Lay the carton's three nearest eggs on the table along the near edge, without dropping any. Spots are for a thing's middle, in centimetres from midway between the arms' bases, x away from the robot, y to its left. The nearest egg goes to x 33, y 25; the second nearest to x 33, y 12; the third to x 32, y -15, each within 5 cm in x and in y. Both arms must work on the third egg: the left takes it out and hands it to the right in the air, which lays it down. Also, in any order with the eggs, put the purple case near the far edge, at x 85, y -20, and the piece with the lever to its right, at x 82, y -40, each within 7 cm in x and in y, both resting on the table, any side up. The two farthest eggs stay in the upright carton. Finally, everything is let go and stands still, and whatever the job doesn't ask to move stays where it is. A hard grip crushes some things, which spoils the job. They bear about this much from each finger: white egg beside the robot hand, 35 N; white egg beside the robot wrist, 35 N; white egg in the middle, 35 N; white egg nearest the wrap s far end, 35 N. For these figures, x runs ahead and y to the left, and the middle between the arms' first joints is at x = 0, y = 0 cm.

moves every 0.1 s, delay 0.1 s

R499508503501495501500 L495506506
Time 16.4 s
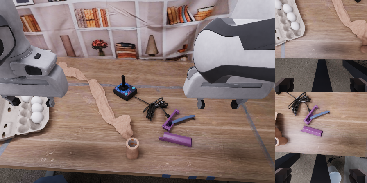C543 R555593336500600499600500501078e556506223 L431593336499600497600501497078e430506224

R498516506502490501500 L489513512501500500500
R496532511503482503500 L477527524502501500500
R495539514504477504500 L470536532503501500500
R495543516505476504500 L465542538504501499500
R495541516505476504500 L465542540504502499500
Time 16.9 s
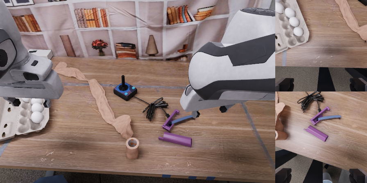C543 R553606340496600503596503529078e559503232 L422605346499600501600501497078e429502239

R494541516504475504500 L464542540504502500495
R494541516504476504500 L464542540503501500495
R494545517505476504495 L466544539503501499495
R493547517505476505495 L467545538503501499495
R495548517504476505495 L472545533504501499495
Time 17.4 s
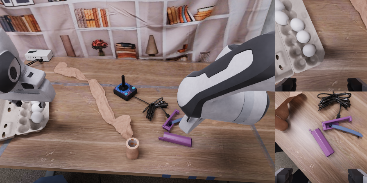C543 R550628348487599507572504569072e559500258 L404627366500600507600501494067e425502274

R495545517505475504495 L476544528504501499495
R495541515506473504495e465517557 L485532518503501499495
R496543512506471504495e468521555 L491521511502501500495
R497539510505475504500e476520547 L498507504501500500506
R497532508504479504495e483518539 L499502501
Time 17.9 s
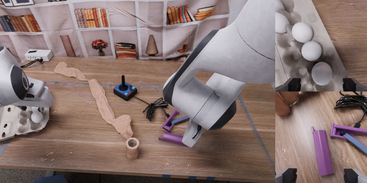C543 R548646353479597507540502592056e549505282 L396644377500599512600500493058e422511296

R498518505503489503507e492511521
R500504502
R499497500
hold
hold
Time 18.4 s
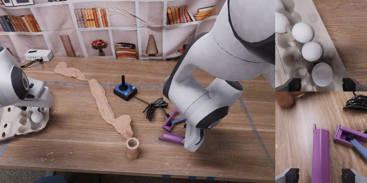C543 R547652355475596507527500596057e545509291 L396644377500599512600500493057e422512297

hold
R500508501499500499495 L501507501
R499515501499500499495 L501514501
R499522503 L501520501
R499523504 L500521501
R500519503 L500516501
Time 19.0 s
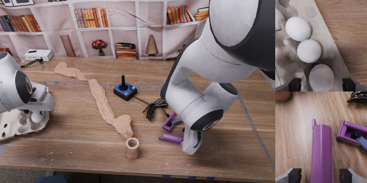C543 R547658355476597506527501596051e543512296 L396650377501599512600500493057e421514301

R500515502 L500512501
R499509501 L500508501
R499506501 L500506500
R500503501501500500495 L499503500500499500495
R500501501501500500495 L499501501500499500495
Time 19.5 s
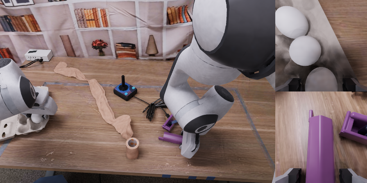C543 R547664355476597506527501596050e541517302 L396655377501599512600500493055e420517304

R500500501500500500495 L500500501500500500495
R500500501500500501495 L500500500500500500495
R500500501500500501495 L500501500500500500495
R500500501500500500495 L500500500500500500496
R500500500500499500495 L500500500500500500495
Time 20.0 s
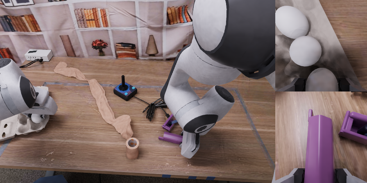C543 R547664355475597506527500596039e542517303 L396655377501599512600500494044e420517305

R500500500500499500495 L500500500500500500495
R500499500500500500508 L500499500500500500508
R500498500 L500498500
R500492500 L500493500
R500487500 L500488500
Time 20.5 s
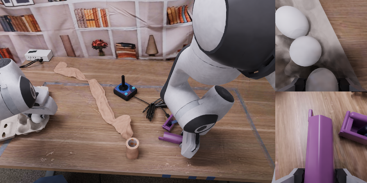C543 R547664356476597506527500596039e542516302 L396655377501599512600500494044e420517304

R500476499 L500478499
R499470498 L500471498
R499470498 L501472498
R499476498 L501478498
R501490498 L500491499
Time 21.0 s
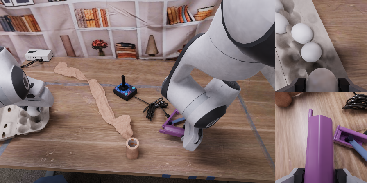C543 R547652356475597507527500596039e545510292 L396643377501599512600500494044e422512297

R500497499 L500498499
L500500499
hold
hold
hold
R500500510500502500500 L506500493497500500500
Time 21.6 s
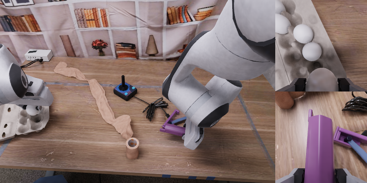C543 R547650356475597506527500596039e545509290 L396642377501599512600500494044e423510295

R500500520500504500500 L512501486494499500500
R499500541500508500500 L524502472488499500500
R498501554500510500500 L531502463483499501500
R498501566500512500500 L537502454479499501500
R498501567499513500500 L538502453479498501500
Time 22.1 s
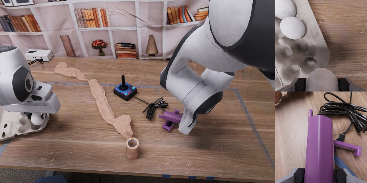C543 R547650373476597510539500592039e543513297 L406644364501600491600499495044e426508291

R499501567499512500500 L539504452480498501500
R498500567499512500500 L539505453482499501500
R499501568500513500500 L535511459480499500500
R499501568500513500500e497533531 L530517464478498500500
R498500568499513500500e500536530 L517526481481498500500
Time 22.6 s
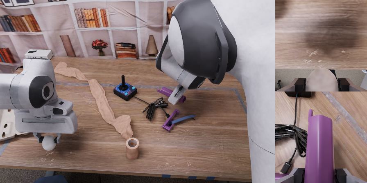C543 R547650408480597516560500580039e537528313 L425648339499590456600500498044e431507289

R500500567499513500500 L509530494486499500500
R499500569499512500500 L502523500493499499500
R498502568500512500500 L501515500
R499507568499512500500 L502507501
R501510564499512500500 L501505500
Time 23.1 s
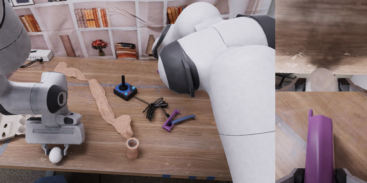C543 R547650442484597520577500564039e537549327 L428659336499581441600500499044e434515303

R500509540499507500500 L501504500
R500517523500507500500 L501502500500500500520
R501525515500510501500 L501501500500500499520
R500528513500507500500 L501501500500500499513
R501523508
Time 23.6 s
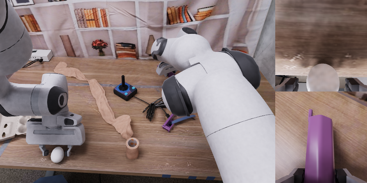C543 R547660458487597522586500551039e542572334 L428660336499581441600500499065e434516304

R502507503
R501501501
R501503500500500500519
R501504500500500500519
R501500501501500500513
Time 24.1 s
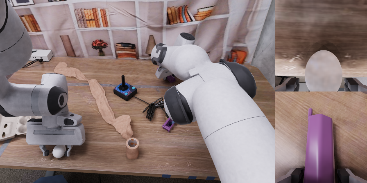C543 R547665459487597521587500550052e544580335 L428660336500581441600500499063e434516304

hold
hold
hold
hold
R501491499 L500491503
R502482498 L500482506
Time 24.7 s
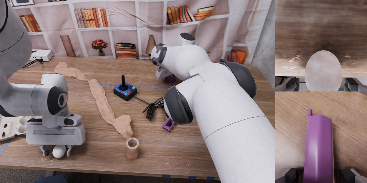C543 R547664460487597522587500550057e543578335 L428660336500581441600500499063e433515303

R500471483499505500500 L490470520505499501500
R498467469498510500500 L480467531510498502500
R494478447497517499500 L466474542516497502500
R492490437496522499500 L462483546519497502500
R493500432496524499500 L460488549521497502495
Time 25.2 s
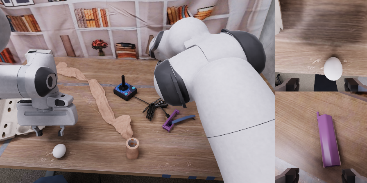C543 R545652446490597521594503533057e534555328 L419647352501590457600501503063e430511296

R493497435497523499500 L461486548521497502495
R493492435497523500500e483456465 L461485549520497502500
R494493435497524499500e487459464 L461486548519497502500
R494494435497523499500 L464496546519497502500
R493494436496523499500 L468504544519497501500
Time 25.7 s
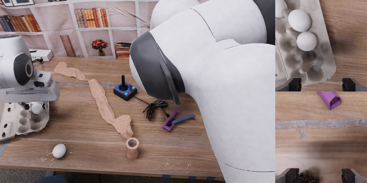C543 R540650412498599516599503490057e522533311 L399640378499600493600501510057e425511297

R492494436497522500500 L480512528514498501500
R493494436497521499500 L488511517510499501500
R494501441497521499500 L498505506505499500500
R494507448497521499500
R497510468498516500500e497495489
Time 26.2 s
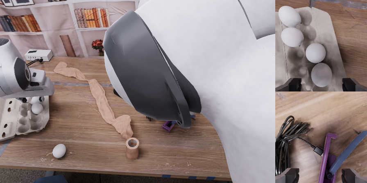C543 R535650380504600509588501453057e517521294 L391644389498599512599500513057e422516303

R499509482499511500500e499499497 L501498500
R501503496500505500500 L501498500
hold
hold
hold
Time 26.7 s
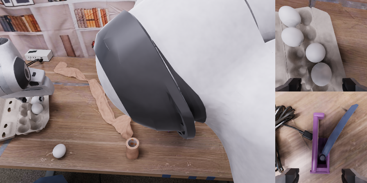C543 R534653372505600507582500442057e516520292 L391643389498599512599500513057e421516303

hold
hold
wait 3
R501508501500500500495 L500507500
R501515502500500500495 L500514500
R501523503 L499522501
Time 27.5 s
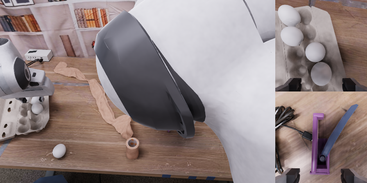C543 R535654373505600507581500442051e516521292 L391645389498599512599500513057e421516304

R500524503501500500505 L499523503
R500519502 L499518503
R500515501 L500513502
R500509501 L500509502
R499507501 L500507502
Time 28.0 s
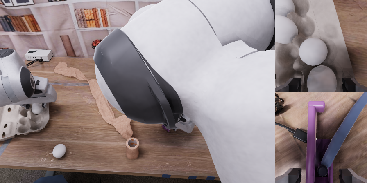C543 R535663373505600507581500441051e514527299 L391653389498599512599500513057e420521309

R500504500500500501495 L499505502500499500495
R500503500500500501495 L500502501500499500495
R500501501500500500495 L500501501500500500495
R499501500500500500495 L500501501500500500495
R499501500500500500495 L500501501500500500495
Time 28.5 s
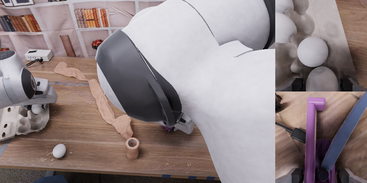C543 R535665373505600507581500441041e514528300 L391655389498599512599500513047e420522310

R500501500500500500495 L500501501500500500496
R500501500500500500495 L500501501500500500495
R500500500500500500495 L500501501500500500495
R500499500500500500495 L500499501500500500508
R500498500500500500495 L500498500
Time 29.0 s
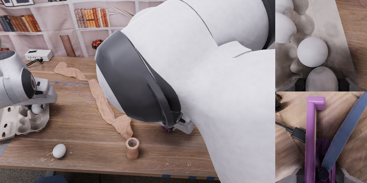C543 R535665373505600507581500441034e514528300 L391655389498599512599500513043e420522310

R500492500500500500495 L500493500
R500487500500500500508 L500488500
R499476499 L500477499
R500469498 L501471498
R500470498 L501473497
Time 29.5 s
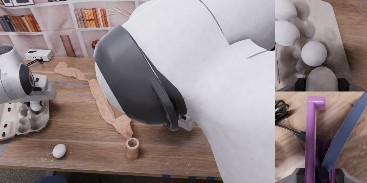C543 R535659374505600508581500442034e514525297 L391649390498599512599500513044e421519307

R501477497 L501478498
R502490498 L500490498
R500497498 L500496499
hold
hold
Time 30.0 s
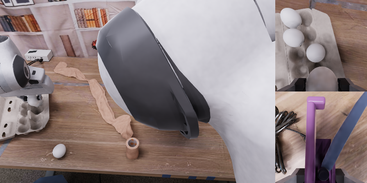C543 R535651374505600507581500441034e517519291 L391642389498599512599500513044e422515302

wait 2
R505500507 L508500493498499499500
R510499515 L517500487496497498500
R520499531 L535501476492496497500
R526500542499498501500 L546500469489495496500
R530501551 L554501463487494496500
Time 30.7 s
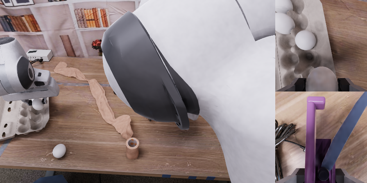C543 R541651381505600507581500442034e517522296 L401643382501600503598498518044e425513300

R531501553500498500500 L554500462487493496500
R531500554500498500500 L554501461486493495500
R530501553500498500500e518524534 L555502462486493495500
R532501554499498501500 L555501463487493494500
R533500554499498501500 L556501463487493495500
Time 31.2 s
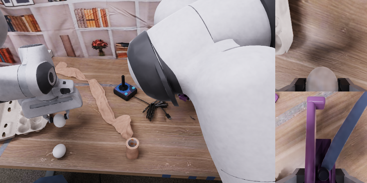C543 R558651408505600508583500444034e523534312 L429644362510597479595497531044e431509292

R531500554499498501500 L556501462488493494500
R530500555500498500500 L556502463488493495500
R531501554 L555507463487493495500
R532501554500498500500 L554511464487493495500
R530509552499498501500 L539523477488493494500
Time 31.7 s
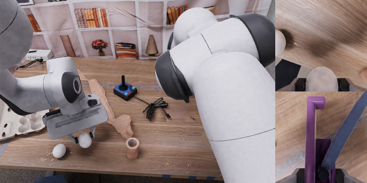C543 R575651434505600508585500447034e536552327 L457646342521588458590499543044e437508290

R528516550499498501500 L523532487489494495500
R518526533 L507529497493497496500
R508528519500498500500 L504519500497499498500
R499522506 L503507501
R499514504 L502506500
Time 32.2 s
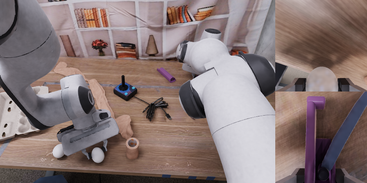C543 R585662450504600506586500449034e553576336 L466658336528581448587501549044e441515301

R502506502 L501505500500500499520
R502504502 L501502501501500499520
R500502501501500500524 L501499501501500499513
R500502501500500500524
R500501500500500500516
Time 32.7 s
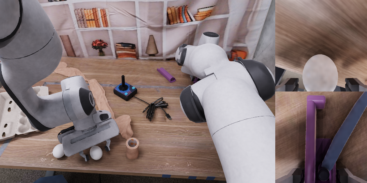C543 R586665451504600507586500450050e554580336 L466660336528581449587501549064e441516303

hold
hold
hold
hold
R500490500 L499492502
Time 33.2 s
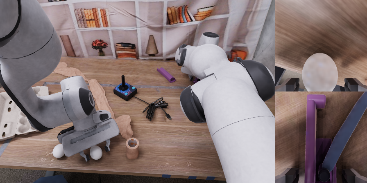C543 R586665451504600507586500450057e554579336 L466660336529581449587500549063e440515302

R500480499 L498484504
R492467491503495502500 L484474515503501501500
R485463482506490504500 L471472524505502503500
R473472468510484506500 L456480532508504504500
R468481460512479507500 L451489535510506505500
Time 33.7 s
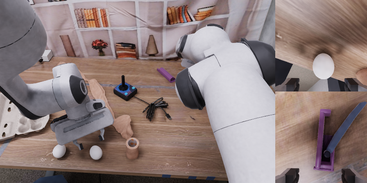C543 R581652447499599513591506459057e549562333 L458650344527585454588498548063e437511296

R468486458514477508500 L449495537512506506500
R469484459515477509500 L449494537512505506500
R470481461515477509500 L449492538512506505500
R469483460514478509500 L449492537512506505500
R469484460514478508500e525463472 L450493538512506506495
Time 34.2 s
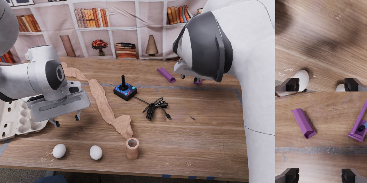C543 R563642427476592531597524504057e546533319 L432645364515595472592496538063e432511296

R468483461514477508500e524468473 L450494538512506506495
R470483461514478508500 L450494538512505505500
R469483461514478509500 L449494537511505505500
R468483461514478509500 L450494538511506505500
R468482460514477509500 L451495539511505505500
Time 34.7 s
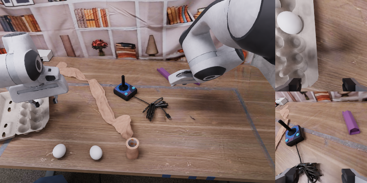C543 R544633408449578537581530550057e554517305 L406641384505600493596497528057e426514300

R469482460514477509500 L454502536511505505500
R469483461513478509500 L459509531510505505500
R469483461513478508500 L475513522508504503500
R469483462514478508500 L486512514506503502500
R468482462514478509500 L495506506503501501500
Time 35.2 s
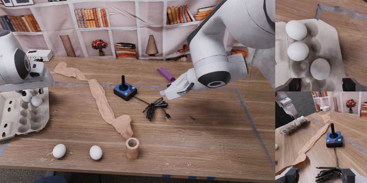C543 R526624387424560526547522586057e556509293 L387643399498599510598500520057e421520308

R469483461513478509500 L499502502
R470483462512478508500
R471483463512479507500
R479487473509485506500
R486492482506490504500
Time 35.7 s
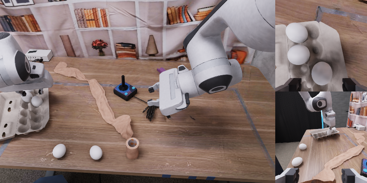C543 R509615368411545504507504600057e555505285 L386644400498599512598500519057e420521309

R496497494503496502500
hold
R501500502
hold
hold
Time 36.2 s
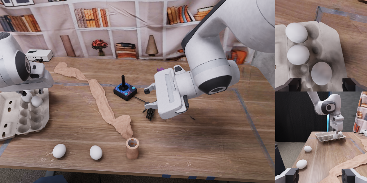C543 R507614365409542500500501600057e554505283 L386644400497599512598500519057e420521309

hold
L499507501
L499514501
L499521502
L500522502
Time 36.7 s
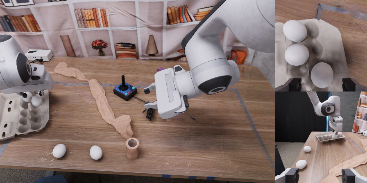C543 R507614365409542500501501600057e554505283 L386647400497599511598501520057e420523311

L500517502
L499513501
L500508501
L500506501
L500503501500501499495
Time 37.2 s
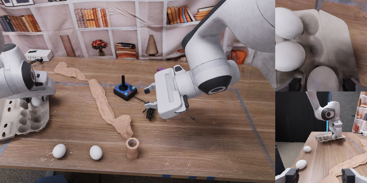C543 R507614365409542501501500600057e554505283 L386655400497599511598501520057e419527315

L500502501500501499495
L500501501500500499495
L500501501501500500495
L500501500500500500495
L500500500500500500496
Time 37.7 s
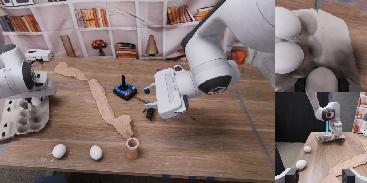C543 R507614365409542501501500600057e554505283 L386655400498599511598500519044e418527315

L500500500500500500495
L500500500500500500495
L500499500500500500508
L500498500
L500493500
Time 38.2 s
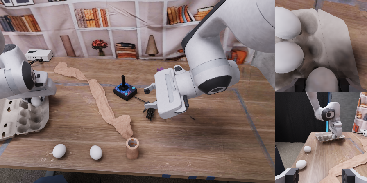C543 R507614365409542501501500600057e554505283 L386655400498599511598500519044e418527315

L500488500
L500477499
L500471498
L500472498
L501478499
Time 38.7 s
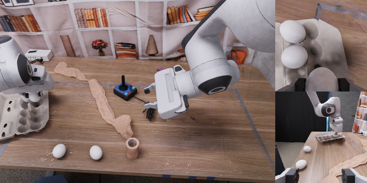C543 R507614365409542501501500600057e554505283 L386646400498599512598500519044e419523311

L500491499
L500497499
hold
hold
hold
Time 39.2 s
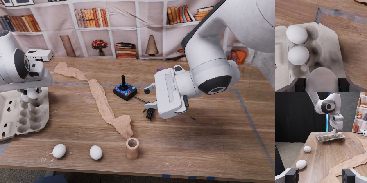C543 R507614365409542501501500600057e554505283 L386642400498599511598500519044e420520308

L509497497500501497500
L519495493500501494500
L539490486501502488500
L550487482501503484500
L559484478501504481500
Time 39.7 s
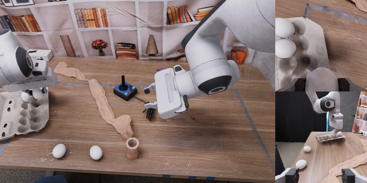C543 R507614365409542501501500600057e554505283 L397640396509599511598489517044e421517304

L560484478501505481500
L562484478501504480500
L562484478501504480500
L561483479502504481500
L560483478502504481500
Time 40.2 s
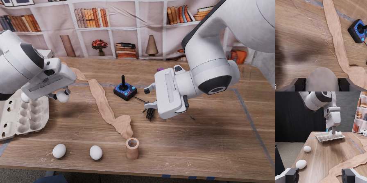C543 R507614365409542501501500600057e554505283 L429632385542590509590457510044e423509293

L562484478501504481500
L561484479501503482500
L561485481501503482500
L563486481501503482500
L564488484501504481500
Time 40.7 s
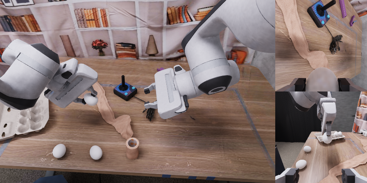C543 R507614365409542501501500600057e554505283 L461624373570571505571430505044e429505285

L563490486502503481500
L560493489501503481500
L556496492501503482500
L539498497501502486500
L525499500501501491500
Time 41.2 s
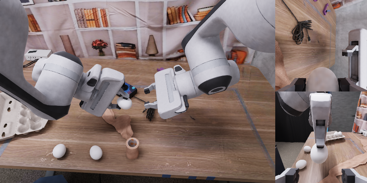C543 R507614365409542501501500600057e554505283 L492619365589546500546411501044e432506288

L509499501501500496500
L504498502
hold
hold
R493503499
R486506497
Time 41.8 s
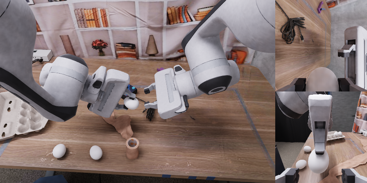C543 R507614365409542501501501600057e554505283 L496619365591541499541409500044e432508290

R478510497
R477511498
R481509499
R486507501
R492504501
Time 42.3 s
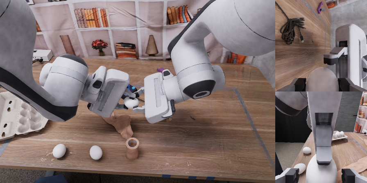C543 R497618364409542500501501600057e552506286 L496619365591540500540409500044e432508290

R494503501
R497502500501500499495
R498501500501500499495
R499500500500500500495
R500500500500500500495
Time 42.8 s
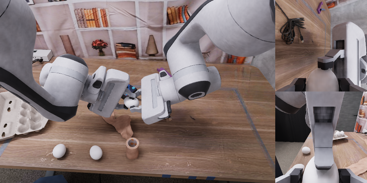C543 R495620364409542500500500600049e551507288 L496619365591540500540409500044e432508291

R500500500500500500495
hold
R500500499500500500495
R500500500500500500495
R500500499500500500495
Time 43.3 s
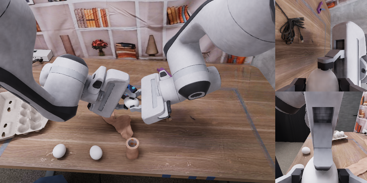C543 R495619364409542501501500600044e551507288 L496619365592540500540408500044e432508291

R500500499500500500508
hold
hold
R500500499 L500500500500500501514
R501499499 L499500500500500501514
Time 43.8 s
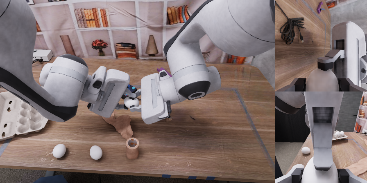C543 R495620364409542501501500600044e551507288 L496619365591540500540409500046e432508290

R501499500 L500500499500500500510
R501498502 L501500498
L492496498
L483492499
R508498500 L467485498
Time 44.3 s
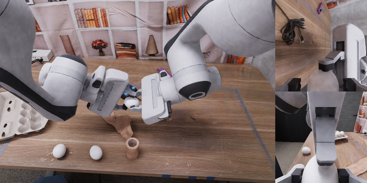C543 R495619364409542501501500600044e551506287 L494618366591541500541409500059e432507289

R518496499 L459482498
R532508487501495494500 L457481498
R539521476502490489500 L459482498
R538535468503487486500 L470487498
R537538468504487486500 L479490498
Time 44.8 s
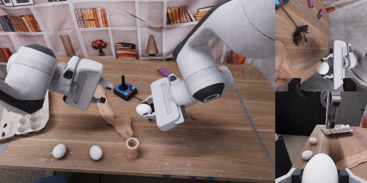C543 R508625357415552493491498600044e553506286 L474610366591540500540409500059e429504282

R538541467503488486500 L493496498
R538541467503489487500 L498499499
R535543471503488486500
R531545474504486485500
R518540486503488487500
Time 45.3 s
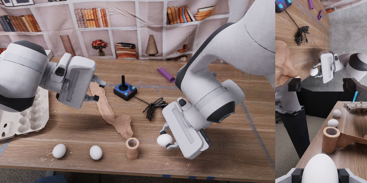C543 R526646341434572479468498595044e555508290 L471608366591540500540409500059e428503280

R509535494502491489500
R503525500502495494500
R501518501
R501509501
R501506501
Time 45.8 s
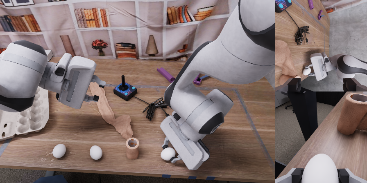C543 R530660338446580475458500591044e553513300 L471608366591541500541409500059e428503280

R500503500500500500520
R499502500500500500520
R500501501500500500513
hold
hold
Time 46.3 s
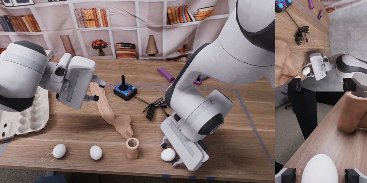C543 R530661338446580475458500591064e553514301 L471608366591541500541409500059e428503280

hold
hold
R503491502
R506482503
R513462509
R518451512
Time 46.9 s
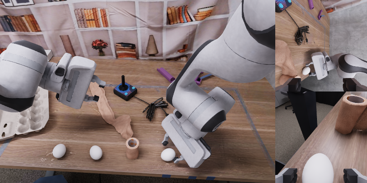C543 R532657339446580475458500591062e554512297 L471608366591541500541409500059e428503280

R521448519
R521454522
R515470518
R510480511
R504493502
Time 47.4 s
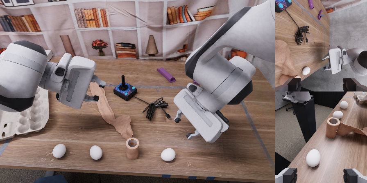C543 R541635349445580475458500591062e557505283 L471608366591541500541409500059e428503280

R501497500
hold
hold
hold
hold
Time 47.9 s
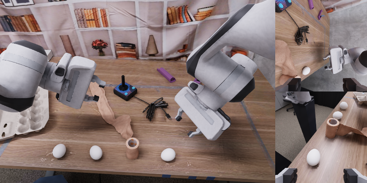C543 R541634349446580475458500591062e557505282 L471608366591541500541409500059e428503280

hold
hold
hold
hold
hold
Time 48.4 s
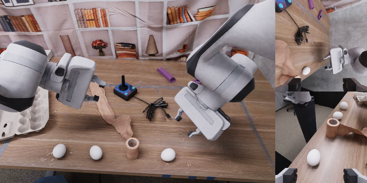C543 R541634349446580475458500591062e557505282 L471608366591541500541409500059e428503280

hold
hold
hold
hold
hold
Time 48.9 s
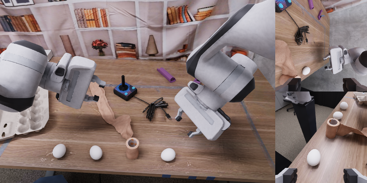C543 R541634349446580475458500591062e557505282 L471608366591541500541409500059e428503280

done
